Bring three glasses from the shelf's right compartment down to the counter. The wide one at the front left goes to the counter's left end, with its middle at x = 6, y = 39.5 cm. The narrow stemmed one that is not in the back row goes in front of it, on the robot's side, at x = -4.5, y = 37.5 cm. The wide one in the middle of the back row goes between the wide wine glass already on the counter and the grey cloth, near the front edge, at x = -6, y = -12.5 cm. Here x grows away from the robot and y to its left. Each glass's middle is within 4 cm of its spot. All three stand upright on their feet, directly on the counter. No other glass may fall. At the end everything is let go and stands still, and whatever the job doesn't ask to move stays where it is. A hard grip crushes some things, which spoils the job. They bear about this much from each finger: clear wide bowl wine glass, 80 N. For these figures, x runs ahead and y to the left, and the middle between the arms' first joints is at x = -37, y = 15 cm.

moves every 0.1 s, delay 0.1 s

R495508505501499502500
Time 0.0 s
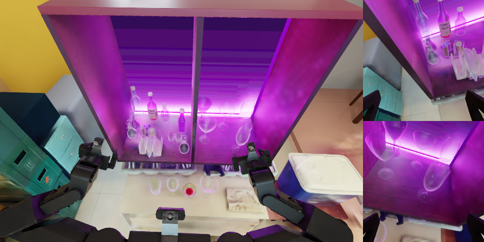C546 R569665359506541591596472506100e628674282 L415663364502538593594529486099e349674293

R490517512502498504500
R483534518502497505489
R475544524503495507489
R468554526502493508486
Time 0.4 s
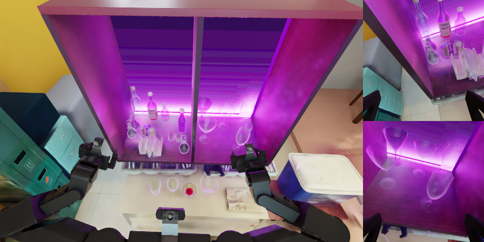C546 R566670365502532595598479505091e627676286 L415663364502538593594529486099e349674293

R468555528502493509492
R468558528502493509487
R471556530503495509491
R475557533502496509487
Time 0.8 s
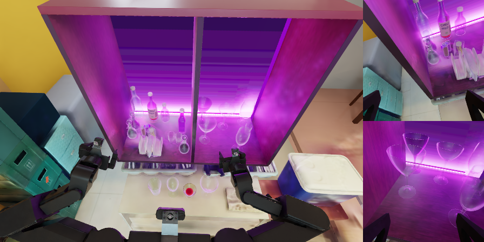C546 R553687376488520597598490514072e624688299 L415663364502538593594529486099e349674293

R477555535503496509492
R484551536502497506489
R490545536502499504493
R498532530502501503493
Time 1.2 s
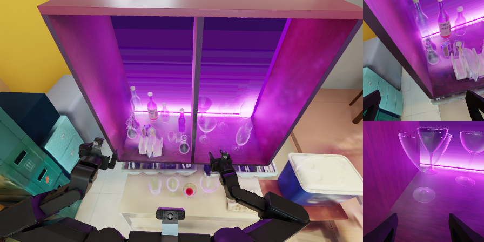C546 R544705389478510597597498522056e618703307 L415663364502538593594529486099e349674293

R500527523500501502500
R502515513
R502509507
R500505503
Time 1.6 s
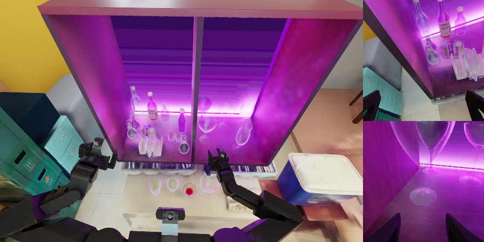C546 R543712396478507597597498522051e616709309 L415663364502538593594529486099e349674293

R500505502
R500505502
R500505502
R500504501
R500503501
hold
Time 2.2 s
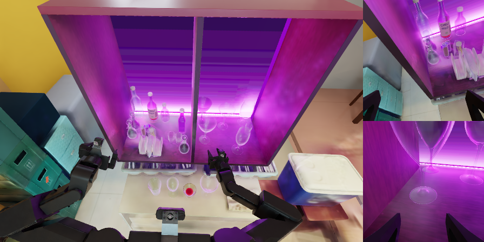C546 R543713396478507597598499522051e615709309 L415663364502538593594529486099e349674293

hold
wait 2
R497501511
R494501523
R490501539
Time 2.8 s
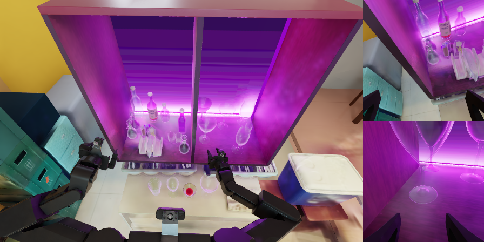C546 R542714399478508597597500522051e614710311 L415663364502538593594529486099e349674293

R489498549
R492499549
R495502543
R497503536
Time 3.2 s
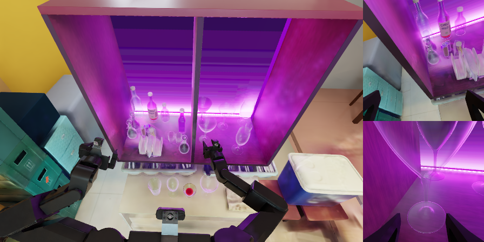C546 R538715416477508597597501523051e607712321 L415663364502538593594529486099e349674293

R496502533
R496503525
R498505519
R500504510500500499492
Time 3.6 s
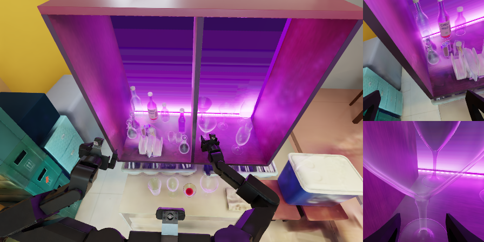C546 R536717427478508597598501522051e601713328 L415663364502538593594529486099e349674293

R501501505500500499492
R500497501500500499485
R500496501500500499485
R499496500501499499485
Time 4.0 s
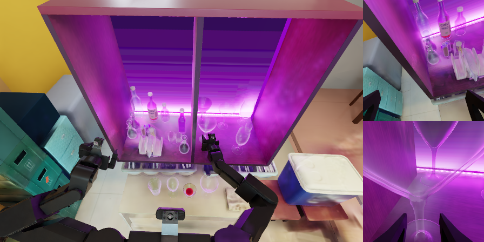C546 R536718429478508597598501522028e600713329 L415663364502538593594529486099e349674293

R499496500501499499485
R500498500500500499486
R501498500500500499490
R501498500501500500493
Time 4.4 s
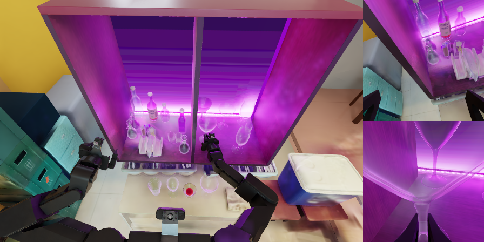C546 R536717429478508597597500522010e600712329 L415663364502538593594529486099e349674293

R501499500501500500493
R500499500500500500495
hold
R501491497
R502483494
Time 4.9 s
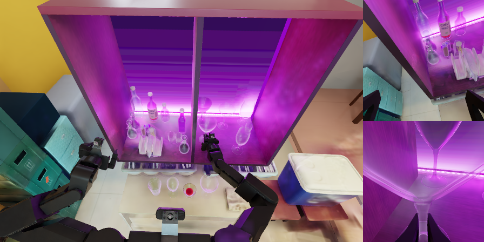C546 R536717429478509597597500522009e600712329 L415663364502538593594529486099e349674293

R501477492
R503474491
R503481495
R501487498
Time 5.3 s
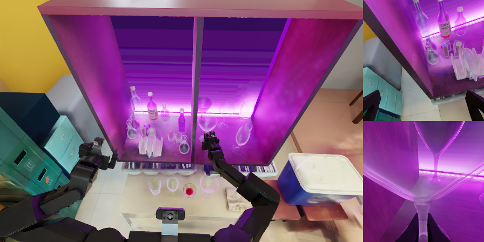C546 R536712426477510597597499523009e602710329 L415663364502538593594529486099e349674293

R501492499
R501493499
R501493499
R501492499
R501493500
R502495500
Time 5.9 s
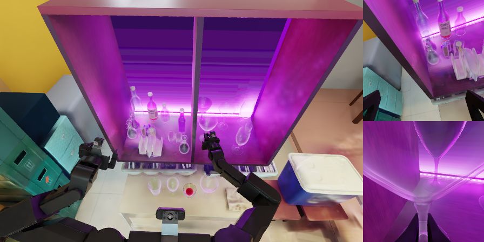C546 R535710426477509597597500523009e602709328 L415663364502538593594529486099e349674293

R502498500
hold
hold
hold
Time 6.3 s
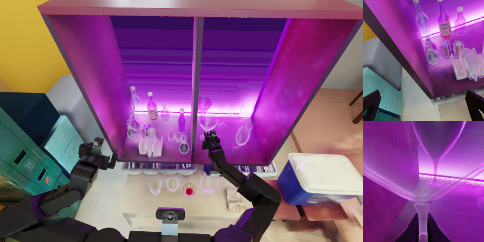C546 R536710426477509597597500523009e603709328 L415663364502538593594529486099e349674293

R504500488500498500492
R508499476500496500492
R515500457500494500492
R516504445499492500492
R516506435499490499492
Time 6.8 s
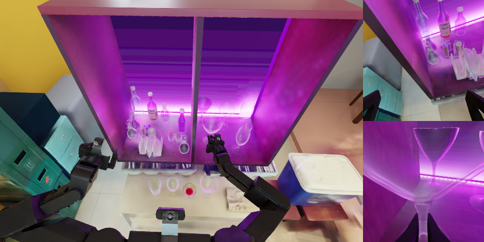C546 R541708412471508595596500529009e612705316 L415663364502538593594529486099e349674293

R516501432500490499492 Le500493495
R517499431500490499492 Le500492494
R516501431499489500492 L498500499
R506504432499489499492 L498502499
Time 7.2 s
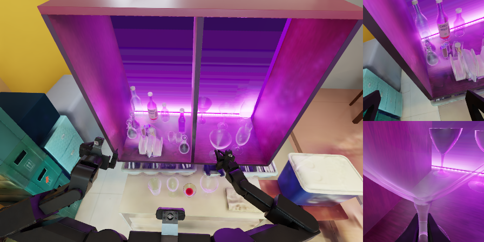C546 R547707385457506590590500544009e624696293 L415662364503537593594530485099e349672292

R498507434499490498492
R465511449498489500492
R443519465497491500492
R422519475498489504492
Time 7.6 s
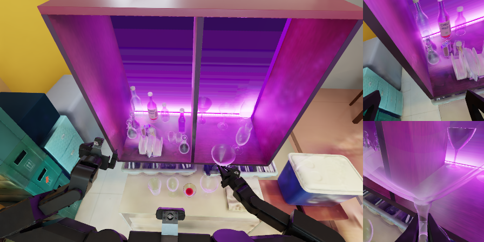C546 R541709367450508586586495550009e626693286 L415663364502538593594530485099e349672291

R418518476497489504492 Le500493496
R424517480497490503492 Le500493495
R425515482498490503492
R427514483499492503492 L499508501501503498500
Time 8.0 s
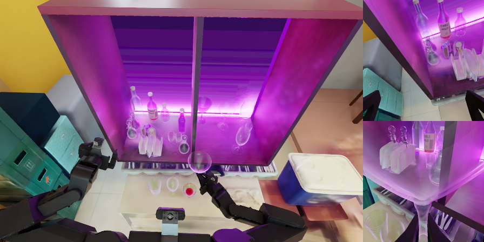C546 R515715362442509581581497558009e614714306 L415662364503537593594530486099e349671289

R426517483498492502492 L499515501502506496500
R426522486497492501492 L492528498501507494493
R430525490499494500492 L492532498503510491493
R432530492499495499492e433537516 L486540497503509490490
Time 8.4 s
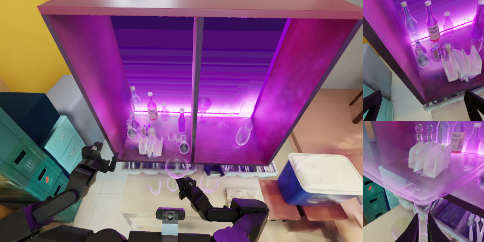C546 R485720357435507575576499565009e587734326 L416670365521530593593522472092e348673276

R432535492498495499492e435535508 L485545499502510490494
R434540494498497499492 L483552501499510489492
R435544494498497498492 L479551503499508488494
R436544495498497498492 L478559501499508488491
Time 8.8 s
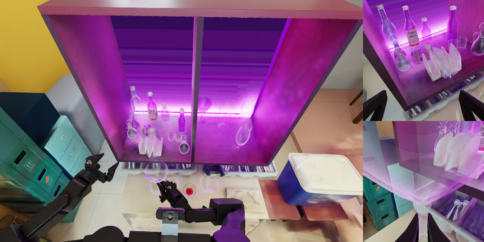C546 R463729357432506573573500569009e566744331 L416685362543521588588514454082e348671260

R437546495498498498492 L479564498500509488494
R439549495498498498492 L480573493498506490494
R441553494498498498492 L482574490498504493500
R457557496498499497492 L491574482497503495500
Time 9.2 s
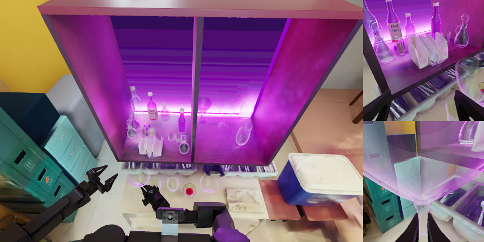C546 R440744358429505571571500571009e547751329 L412708359559510580580505440072e349668262

R470561497498499497492 L497572480497502496500
R485563499499500497492 L502571475496501497500
R491564498498500497492 L502571474496500499500
R493554496498500497492 L505571473495501499500
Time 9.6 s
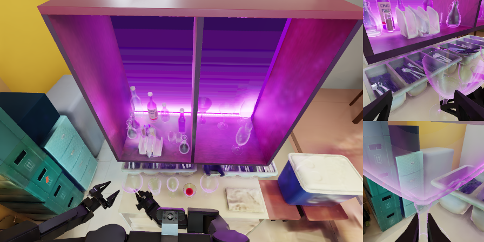C546 R430765359429506570570499572009e539757323 L412734349563507578578503437072e348672275

R494542496498501498492 L505572474496501500500
R492532495 L506574481497501500492
R491529494 L507577486497502501492
R493525493 L507573497498502501487e515560537
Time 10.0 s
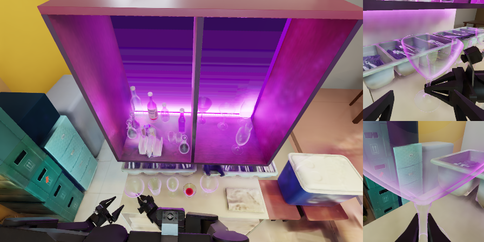C546 R430780360429507570570498571009e537760318 L415760341564506577577500436065e350687294

R494520494 L505567503498501501491e516557523
R493515494 L498547511502499502492
R492514493 L500533515502500502500
R492509491 L498516512
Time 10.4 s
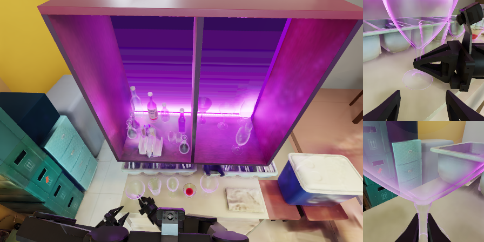C546 R431788361430508571571498571009e536761316 L419784340565508576576498435051e356706305

R492505491 L497508506
R492503491 L496502504
R493504491 L497501504
R493504491 L497501504
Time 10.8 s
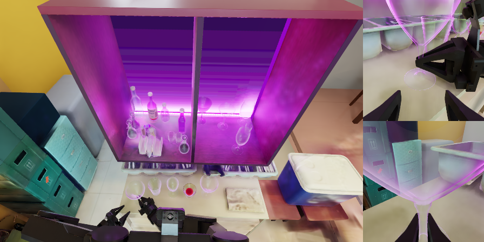C546 R430788361430507571571498571009e535761316 L419785341565509575576499435051e357709306

R493504491 L497501504
R495504492 L498501504
R498503496 L500501503
R500503498 L501500501
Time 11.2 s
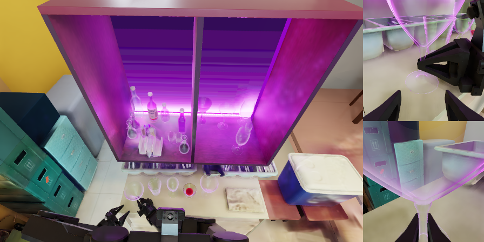C546 R429788359429507570570499571009e534762315 L418785342564508576576500435051e357709306

R500503499
R500503499
R500503499
R501502499
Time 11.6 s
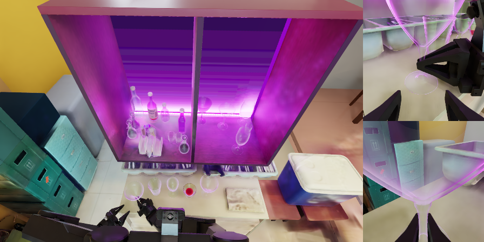C546 R428788359429507570570499571009e534762315 L418786342565508576576500435051e357709307

R501502499
R501502499
R501502499
R501502499
R501502499
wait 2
R500501499500500500532
R500501499500499500532
R500500500500500500525
R499494504501500501506
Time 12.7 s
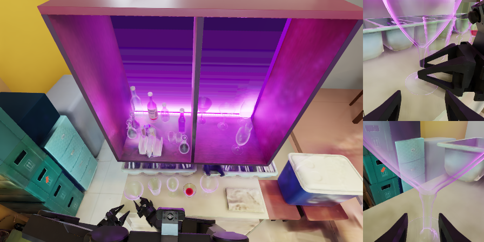C546 R428790357429509570570500572037e534762314 L418786342565508576576500435051e357709307

R499493504
R500495504
R500497502
R509495493
R519492484
R530488474
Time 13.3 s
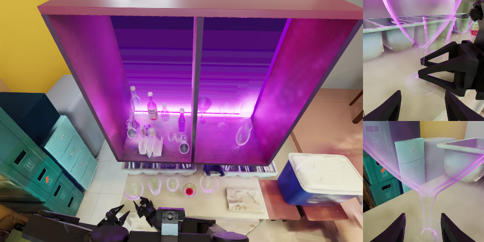C546 R431786356429507570570500571040e537763313 L418786342565508576576500435051e357709307

R536491465500499500504
R536478469499499500506 L507500510
R533463478 L513500520e503506503
R531442494501499504500 L521498529e506509507
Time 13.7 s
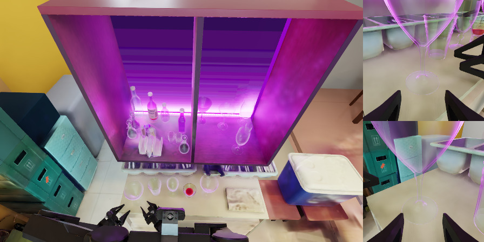C546 R446782346430512571571499570045e551763311 L420787345564511576576499435051e358710308

R530433506501500503500 L522495534503499499500
R531424514503500503500 L522499529
R530424512503500503500 L519497530
R535428513503501503500 L513501525502500500495
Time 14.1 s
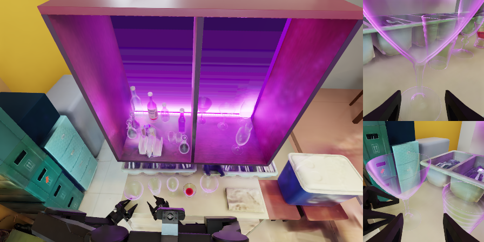C546 R456761348431513571572500570045e563757316 L429786353565510576576498435051e361713312

R537430514502502503500 L508504519502500500495
R545435517503504503500 L501503512502499501488
R548438516503504503500 L499500507502499501490
R557451517502505501500 L497499505501499500485
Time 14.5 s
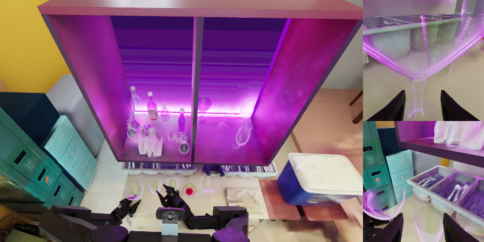C546 R472738353434512574574500567045e575746323 L432788358565509575576499435038e364715315

R561456518503506502500 L498499505501499500486
R567465519502508501500 L498499505501499501485
R567469518503508501500 L498498504501499500486
R568471519504509500500 L499499503501500500489
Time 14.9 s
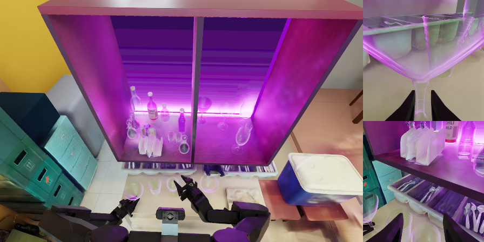C546 R500724361442512580581502559045e599729316 L432787359565509576576499435011e363715315

R569473519503510499500 L499501501500500500492
R569472519503510500500 L499490507500499500493
R569473518504509499500 L499480513500499501495
R572478516503511498500 L499479529501494499495
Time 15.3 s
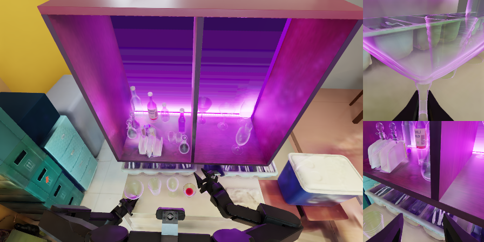C546 R523716366449511586586502551045e617713301 L432787361564510576576500435009e364715315

R575486514502514498500 L497481541502489498492
R575494509501516498500 L501488545502489499492
R576498505500517497500 L506491546503489498492
R575501500500517497500 L504496536503492499492
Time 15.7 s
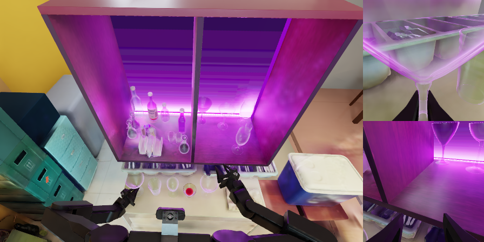C546 R552710369466509594594502534045e627691281 L431783376551511585586499448009e365714318

R576503497500518497500 L501501525502496500492
R566509505499517497500 L498506515501497500492
R557512515499517497500 L498508511
R531514524500512499506 L501509506
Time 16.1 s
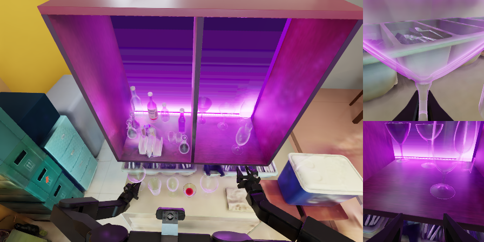C546 R582711369493509599600500507045e628674271 L432785385546509588589500454009e369718322

R510514526499506500506 L500512504
R497506517 L499508502
R500496507 L499503501
R504492502503501498500 L499502499
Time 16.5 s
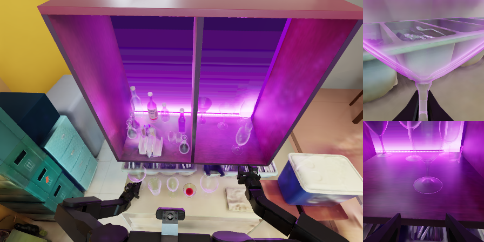C546 R583718375497513599600502503050e629681274 L432787386546508589589500454009e371720323

R504493502502501498500 L500502499
R503494502 L500502498
R503493502 L500502498
R503495501 L500502498
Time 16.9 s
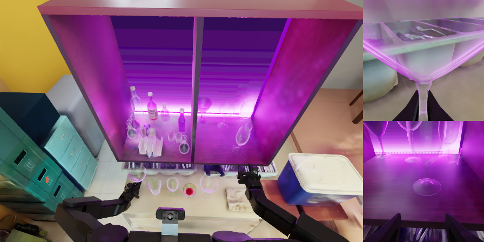C546 R584717375497511599600501502050e629681274 L432787386546507589589500454009e371720323

R503497501 L500502498
L500502498
L500502498
L500502499
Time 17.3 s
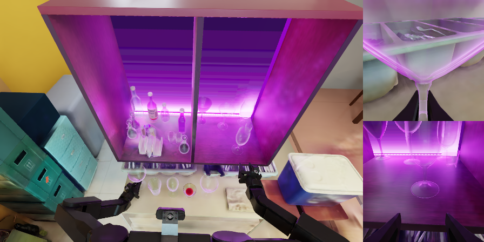C546 R585716376498511599600500502050e629682274 L432787386546507589589500454009e371720323

L500502499
L500502499
R500500512 L500501499499500500532
R500500524 L500501499499500500532
R499500542 L500499500501500500524
R496504551 L500496502501500500505
R499503551501501503500 L495494490
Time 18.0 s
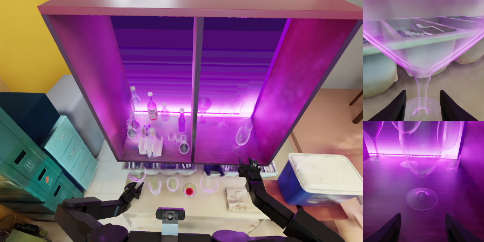C546 R585715389498511599600498502050e628689281 L431789386545509589589500455039e370720322

R502503544 L490491479
R500506537 L484489463
R497508534 L478490454
R495513526 L477484453498502500508
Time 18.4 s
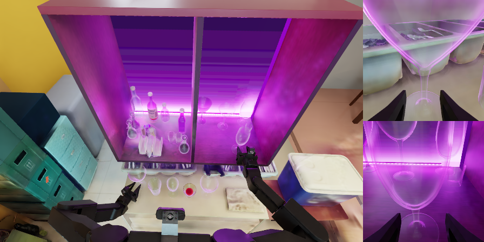C546 R587714403499509600600499501050e625698290 L427785378545507589589500455039e366717318

R495514519 L478477457498504500508
R496512509499499500492 L471462465497506501510
R495508504499499501492 L466451469495508502507
R494506501499499501485 L462443477497507502509
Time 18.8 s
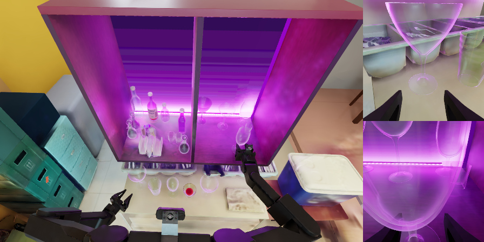C546 R588716409500509600600499500042e623701295 L414774361554514583584499446051e355701304

R494506501499499501485 L465445481499506502506
R493506501499499501485 L476460484499504501506
R493505501499499501485 L483469489500503501500
R494505501499499501486 L494481495
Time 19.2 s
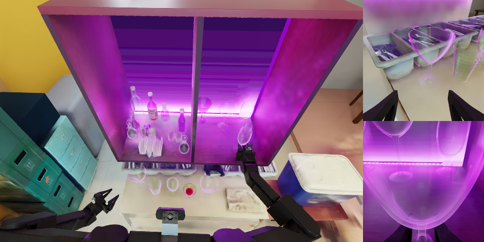C546 R587717409499510600600499501020e623701295 L403760354559518579580499440059e349683291

R497502500500499500489 L498487502
R499492497500499500493 L501492502
R500484493500500500494 L502492502
R500478491501500500495 L502492502
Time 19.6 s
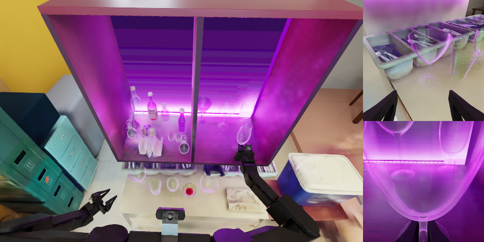C546 R586717409499511599600500501009e623702296 L402758354560518578579499439059e348680289

R499474490502499500495 L502492502
R502477494 L500494501
R503483497 L499497500
R502490498
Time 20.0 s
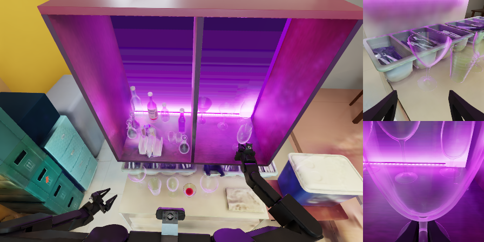C546 R585713407498512599600500502009e624699294 L402757354560517578579499439059e348680288

R502491498
R502492498
R502491498
R502492498
R501495499
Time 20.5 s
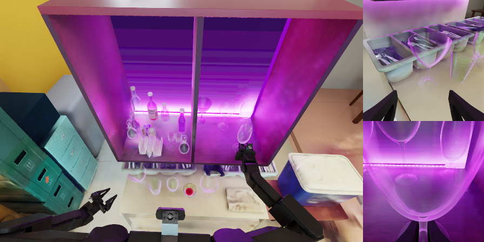C546 R586712407498511599600500502009e624699294 L402757354560517578579500439059e348680288

R500497500
hold
hold
hold
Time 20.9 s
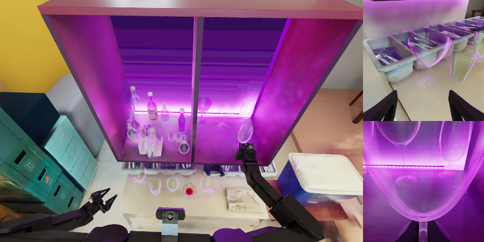C546 R586711407498510599600500502009e625698293 L402757354560517578579500439059e348680288

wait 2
R494500489500496500492
R488499478500493500492
R482499460499488499492
R474505449498484499492
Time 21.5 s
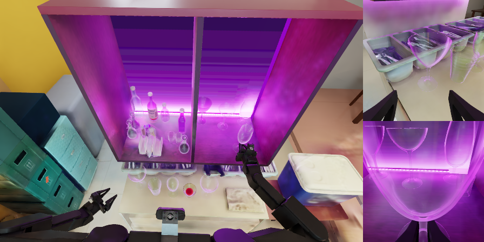C546 R582708402491508599600500509009e626695289 L402757354560517578579500439059e348680288

R468505442498482498492
R464503441498481499492
R455505446499482500492
R447510451498484499492
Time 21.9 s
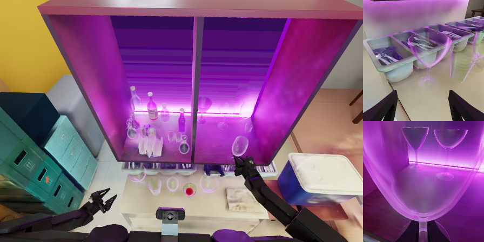C546 R568706378465508593594498535009e629684277 L402757354560517578579500439059e348680288

R435516461497486500492
R427518467497487501492
R420517475498488504492
R420516478497489504492
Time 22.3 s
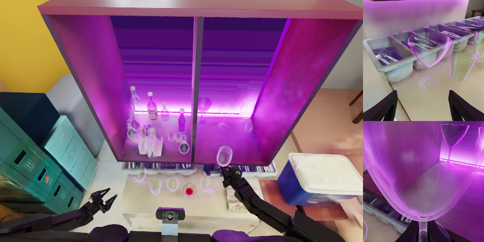C546 R546710368454510588588495547009e627690281 L402757354560517578579500439059e348680288

R420514479498489504492
R422510480499490503492
R421511480498490503492
R421512479498489503492
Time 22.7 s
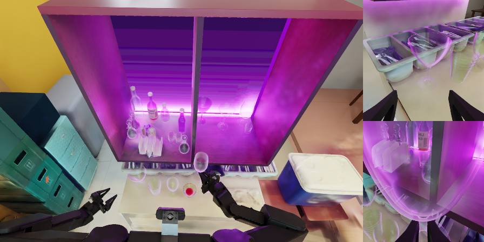C546 R514716363445511583583497556009e612718306 L402757354560517578579500439059e348680288

R423515480498489503492
R426518484499492501492
R428526488498494500492
R426530488498493500492
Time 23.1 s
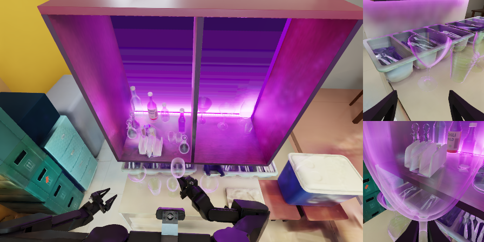C546 R489719358436509577577499564009e590734323 L402757354560517578579500439059e348680288

R431536490498495499492
R434542491498496499492
R435548491498497498492
R437550492498498498492
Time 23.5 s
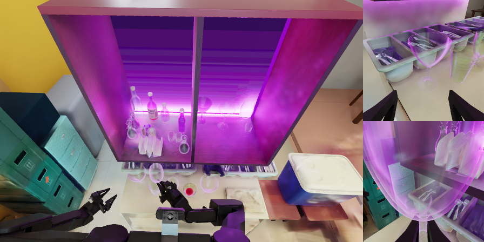C546 R463729356431508572573500569009e566745330 L402757354560517578579500439059e348680288

R438551493499498498492
R440555492498497497492
R454561493497498497492
R468563496498499497492
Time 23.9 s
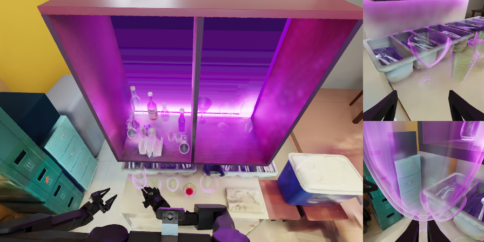C546 R439749356429507570570500571009e548754326 L402757354560517578579500439059e348680288

R483567497498500497492
R490566498498500497492
R493558496497500497492
R494547497
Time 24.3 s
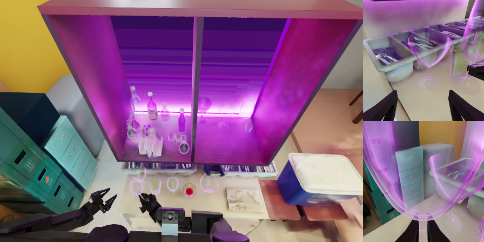C546 R436773357429509570570499572009e543759320 L402757354560517578579500439059e348680288

R493535496
R492532494
R493526493
R494522493
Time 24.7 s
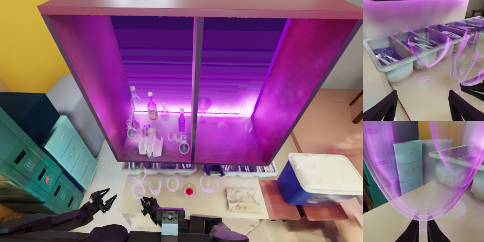C546 R436784358429510570570498571009e542761316 L402757354560517578579500439059e348680288

R493516494
R493515493
R492510492
R492506491
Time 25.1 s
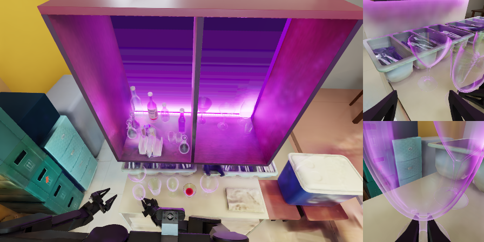C546 R436788358429509570570498571009e541762315 L402757354560517578579500439059e348680288

R493504491
R494505491
R494505491
R495504493
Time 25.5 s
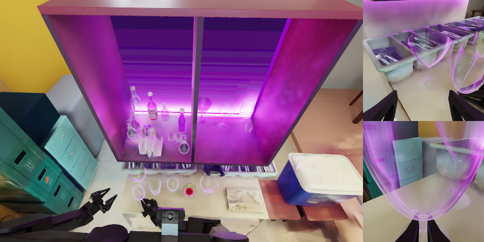C546 R434788357429509570570499571009e540762314 L402757354560517578579500439059e348680288

R498504496
R500503498
R500503499
R500503499
R500503499
R501503499
R501503499
R501503499
R501502499
R501502499
R501502499
R501502499
R500502499500500500533
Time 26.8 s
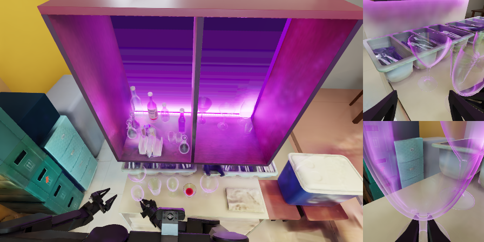C546 R434788357429509570570500571009e539763314 L402757354560517578579500439059e348680288

R500502499500500500533
R500500500501500500525
R499492503502500501506
R499491504
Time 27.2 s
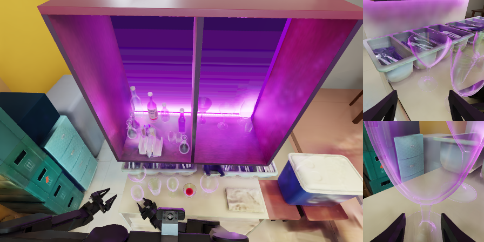C546 R434791356429511570570500571040e539763313 L402757354560517578579500439059e348680288

R499494502
R499495501
R509493493
R519491484
R529489473
R537494467
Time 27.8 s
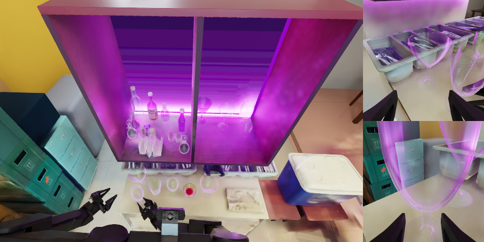C546 R439786352429509570570499571040e545763312 L402757354560517578579500439059e348680288

R536480471498499500505
R532465480499499501505
R528443497501500504500
R526434509
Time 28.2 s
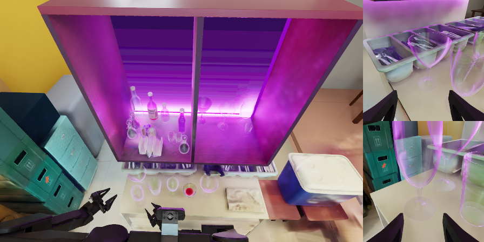C546 R451779343430513570571500571044e558763309 L402757354560517578579500439059e348680288

R526425517503501503500
R526426517503502503500
R529429516502502503500
R533431517502502503500
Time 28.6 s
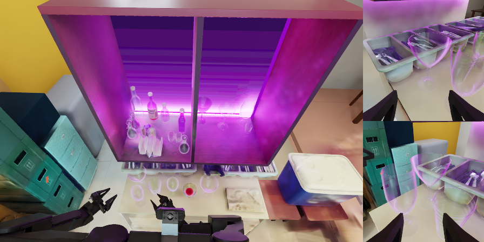C546 R463752348431514571572500570044e569753318 L402757354560517578579500439059e348680288

R542436520503504503500
R548441520503505502500
R556452520502506501500
R560458520502507501500
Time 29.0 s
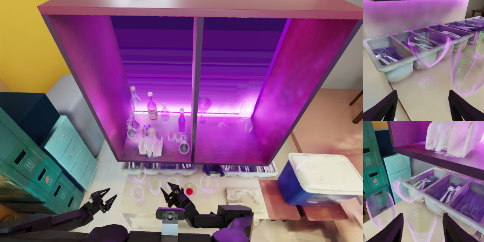C546 R478733354435512575575500566044e581743322 L402757354560517578579500439059e348680288

R565468520502509501500
R567472520502509501500
R569476520502509500500
R569474520503510499500
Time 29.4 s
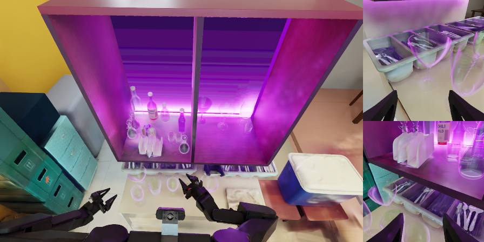C546 R507721362444512582582502557044e605725312 L402757354560517578579500439059e348680288

R569474521503510499500
R567475521503510499500
R570478529503514498500
R566483535501515498500
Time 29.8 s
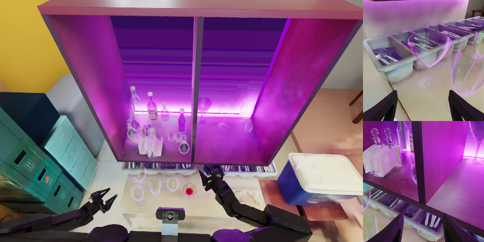C546 R533711369454510588589501546044e621708297 L402757354560517578579500439059e348680288

R562489545501518498500
R559490550502520498500
R552493555501521500500
R546494558501521500500
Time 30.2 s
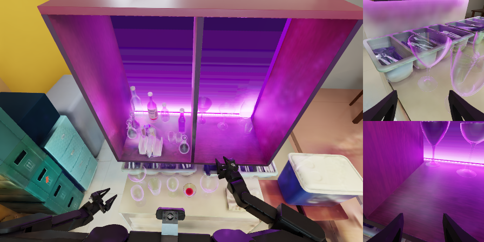C546 R553709383474511596597499526044e624701292 L402757354560517578579500439059e348680288

R532497564502517501500
R527500569503515501500
R522507568503513500505
R516511565502510500505
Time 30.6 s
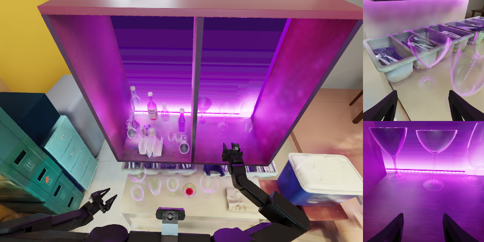C546 R567708410498506600600500502046e618707305 L402757354560517578579500439059e348680288

R509510550501506500500
R508507537501505500500
R507504519
R504502508
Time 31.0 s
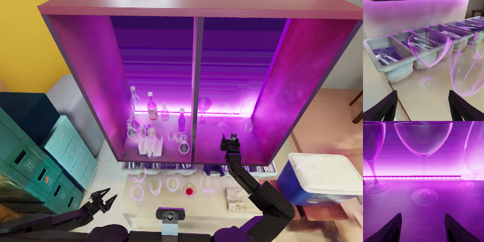C546 R570710423503505600600501497048e612710315 L402757354560517578579500439059e348680288

R501500503
R500499502
R500499502
R500499502
R500499502
hold
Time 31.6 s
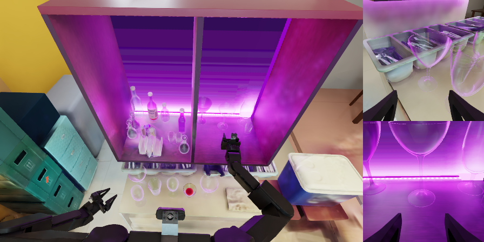C546 R570710424504505600600500496048e611710316 L402757354560517578579500439059e348680288

hold
hold
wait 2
R499500512
R499500524
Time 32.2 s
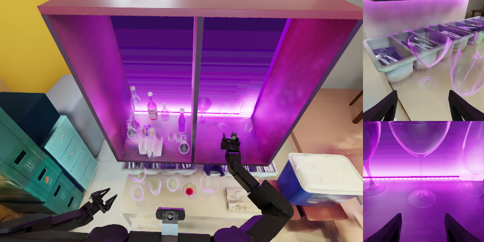C546 R570710426504505600600500496048e610710318 L402757354560517578579500439059e348680288

R500500540
R503501548
R507503548
R509504542
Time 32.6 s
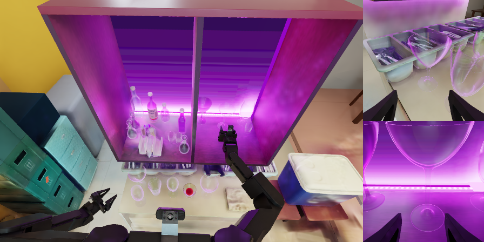C546 R568709443502504600600500498048e603709327 L402757354560517578579500439059e348680288

R509506536
R509507532
R507509524
R507511518
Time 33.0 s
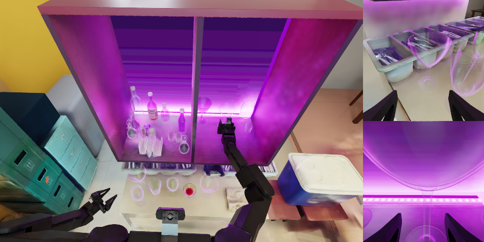C546 R569710456503504600600500497048e596707335 L402757354560517578579500439059e348680288

R506509509499501500492
R505504503499501500492
R503500500499500501485
R502500499500500501485
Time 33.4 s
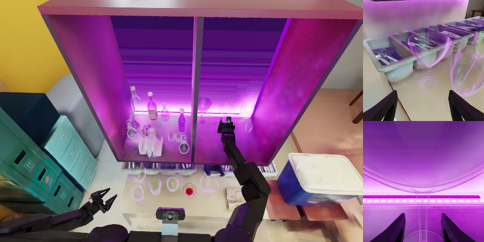C546 R570712458504505600600499496035e593707338 L402757354560517578579500439059e348680288

R502500499500501501485
R503501499499501501485
R501501499500500501487
R502500499500500500491
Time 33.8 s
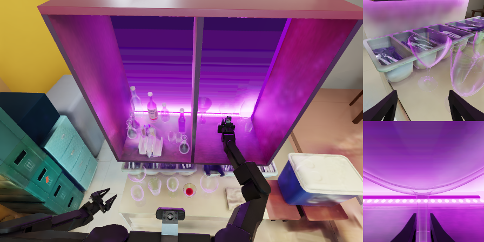C546 R570712458504505600600500496012e593707338 L402757354560517578579500439059e348680288

R502501500500500500493
R501501500500500500495
R500501500500500500495
R500492496
R500484493
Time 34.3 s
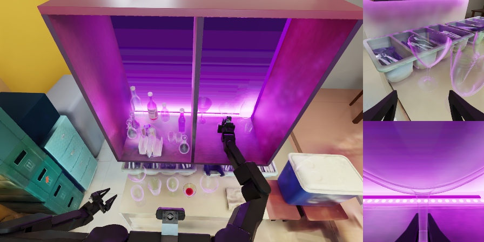C546 R570712458504505600600500496009e593707338 L402757354560517578579500439059e348680288

R498478492
R501474492
R502478495
R501482498
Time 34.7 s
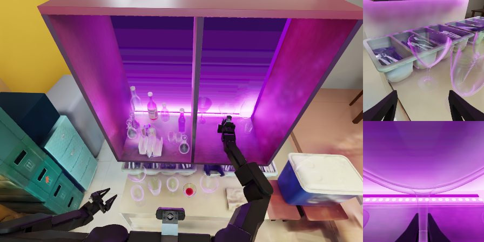C546 R569709455504507600600500496009e595706336 L402757354560517578579500439059e348680288

R501488500
R502489500
R502490500
R502490500
R502490500
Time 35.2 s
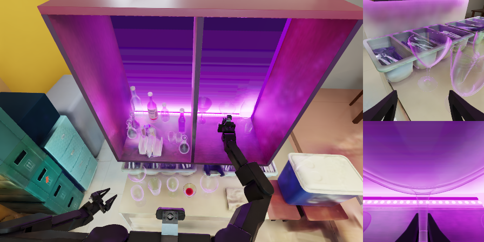C546 R569707455503506600600500497009e596705336 L402757354560517578579500439059e348680288

R502492500
R502496500
hold
hold
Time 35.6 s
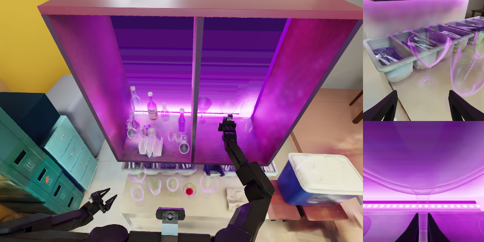C546 R570705455503505600600500497009e596705336 L402757354560517578579500439059e348680288

hold
R499500486500499500492
R499500473500497500492
R499500452500494500492
R499506438499493500492
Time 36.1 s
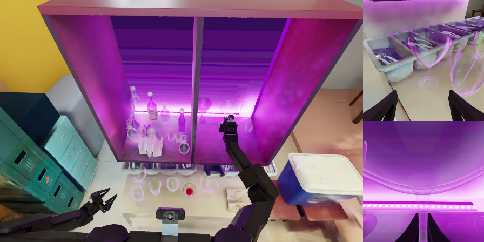C546 R570702448502503600600500498009e601705330 L402757354560517578579500439059e348680288

R493505429499490499492
R489501427500489500492
R489499425500489500492
R491498425500490500492
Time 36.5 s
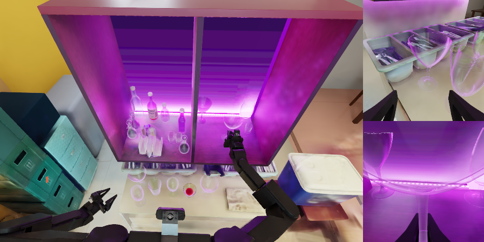C546 R570704421491505599600500509009e616705310 L402757354560517578579500439059e348680288

R493498425500491500492
R492501425499491500492
R492503425499490499492
R494502425499490499492
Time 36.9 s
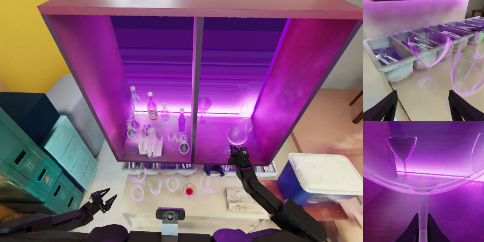C546 R568702389478503598598501522009e626692285 L402757354560517578579500439059e348680288

R495511428498492498492
R493521429498493498492
R488544439495494499492
R487563448493496499492
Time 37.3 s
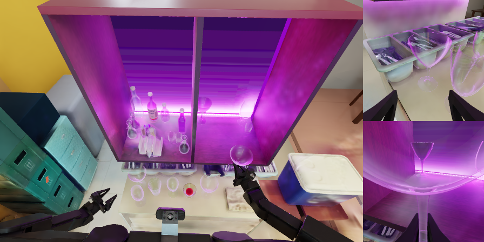C546 R566704365470499595595497530009e629675270 L402757354560517578579500439059e348680288

R485573461494498502492
R485578467493499502492
R487575477494499503492
R495573484495501501492
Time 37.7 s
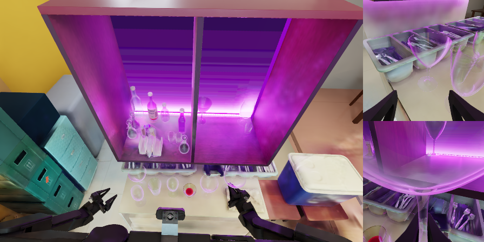C546 R559727350466501594594499534009e629681275 L402757354560517578579500439059e348680288

R502570491497502499492
R501571493496501500492
R502571496496501499492
R502570497497501498492
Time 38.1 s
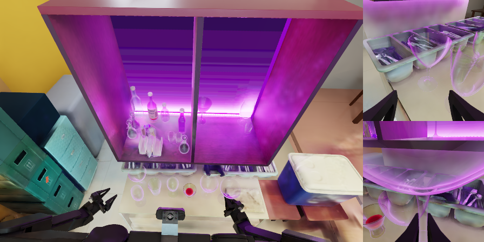C546 R559751348468501595595500532009e627700278 L402757354560517578579500439059e348680288

R501562496497500499492
R501554495496500499492
R502545495497501498492
R500541495
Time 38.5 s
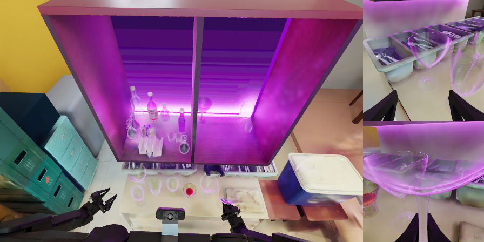C546 R560770349468503595595499532009e623714279 L402757354560517578579500439059e348680288

R498535493
R498529493
R499524493
R497523493
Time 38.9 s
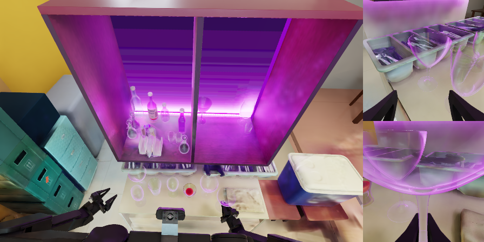C546 R560779349469503595595499531009e620720280 L402757354560517578579500439059e348680288

R496519493
R496514492
R497509492
R496509492
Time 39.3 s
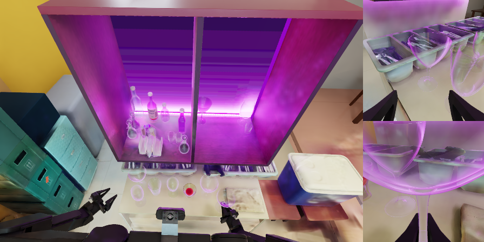C546 R561782349469503595595499531009e619722280 L402757354560517578579500439059e348680288

R497509493
R497509493
R496507494
R497504497
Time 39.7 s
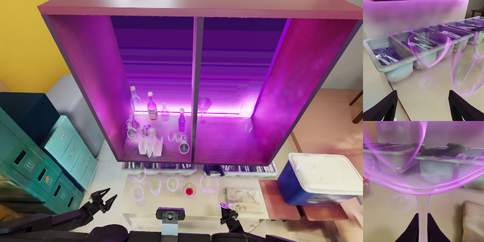C546 R560783348469504595595499531009e619723280 L402757354560517578579500439059e348680288

R499503498
R499503498
R499502498
R499502498
R499502498
R500502499
R500502499
R500502499
R500502499
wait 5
R500501499500500500532
R500501499500500500532
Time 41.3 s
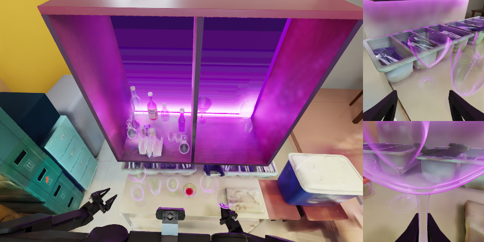C546 R559784348468504595595500532012e619723280 L402757354560517578579500439059e348680288

R501499501500500500525
R502493506502500500506
R503492506
R502494504
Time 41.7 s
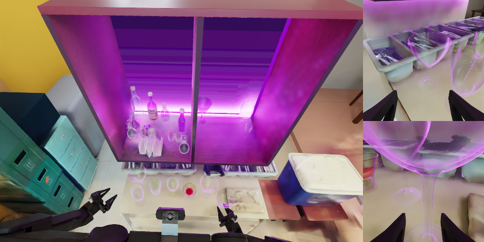C546 R559786346468506595595501532039e619724279 L402757354560517578579500439059e348680288

R501495504
R505492491
R510488478
R516485463499500499505
R518486454498500499505
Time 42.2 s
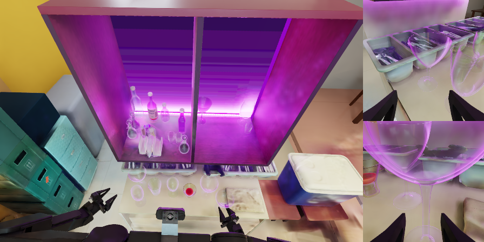C546 R561782342468503595595500532040e620721278 L402757354560517578579500439059e348680288

R513488461
R509492468
R504496482
R501500491
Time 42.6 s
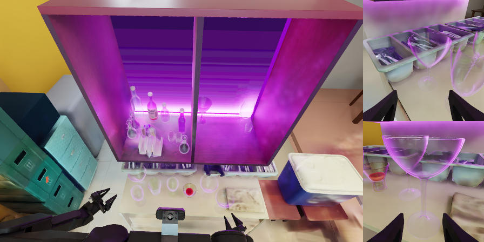C546 R565777328467503595595499533044e624713273 L402757354560517578579500439059e348680288

R501501497
R501501498
R501501498
R501501498
R500501497
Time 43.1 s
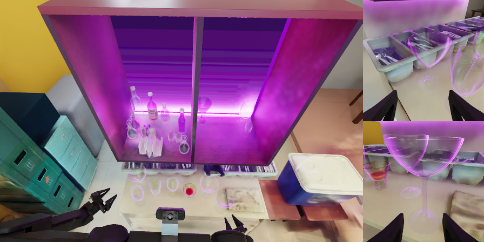C546 R565777328468503595595500532044e624712273 L402757354560517578579500439059e348680288

R501501498
hold
hold
hold
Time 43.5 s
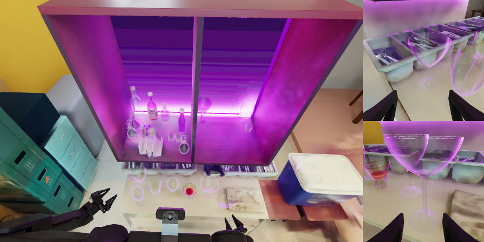C546 R566777327468504595595500532044e624712273 L402757354560517578579500439059e348680288

hold
hold
hold
hold
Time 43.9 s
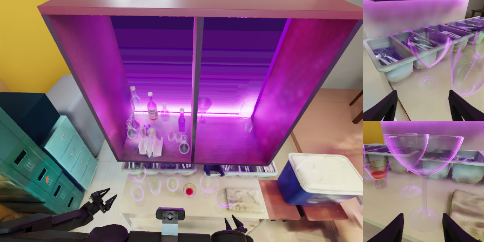C546 R566777327468504595595500532044e624712273 L402757354560517578579500439059e348680288

hold
hold
hold
hold
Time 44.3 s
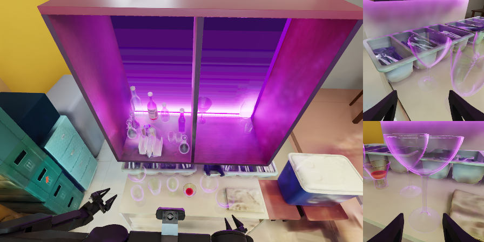C546 R566777327468504595595500532044e624712273 L402757354560517578579500439059e348680288

hold
hold
hold
hold
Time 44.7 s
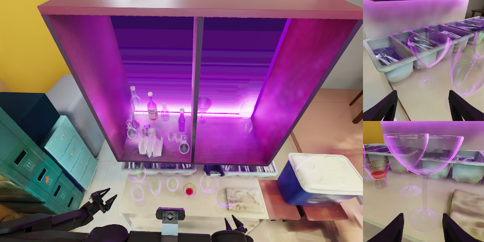C546 R566777327468504595595500532044e624712273 L402757354560517578579500439059e348680288

done
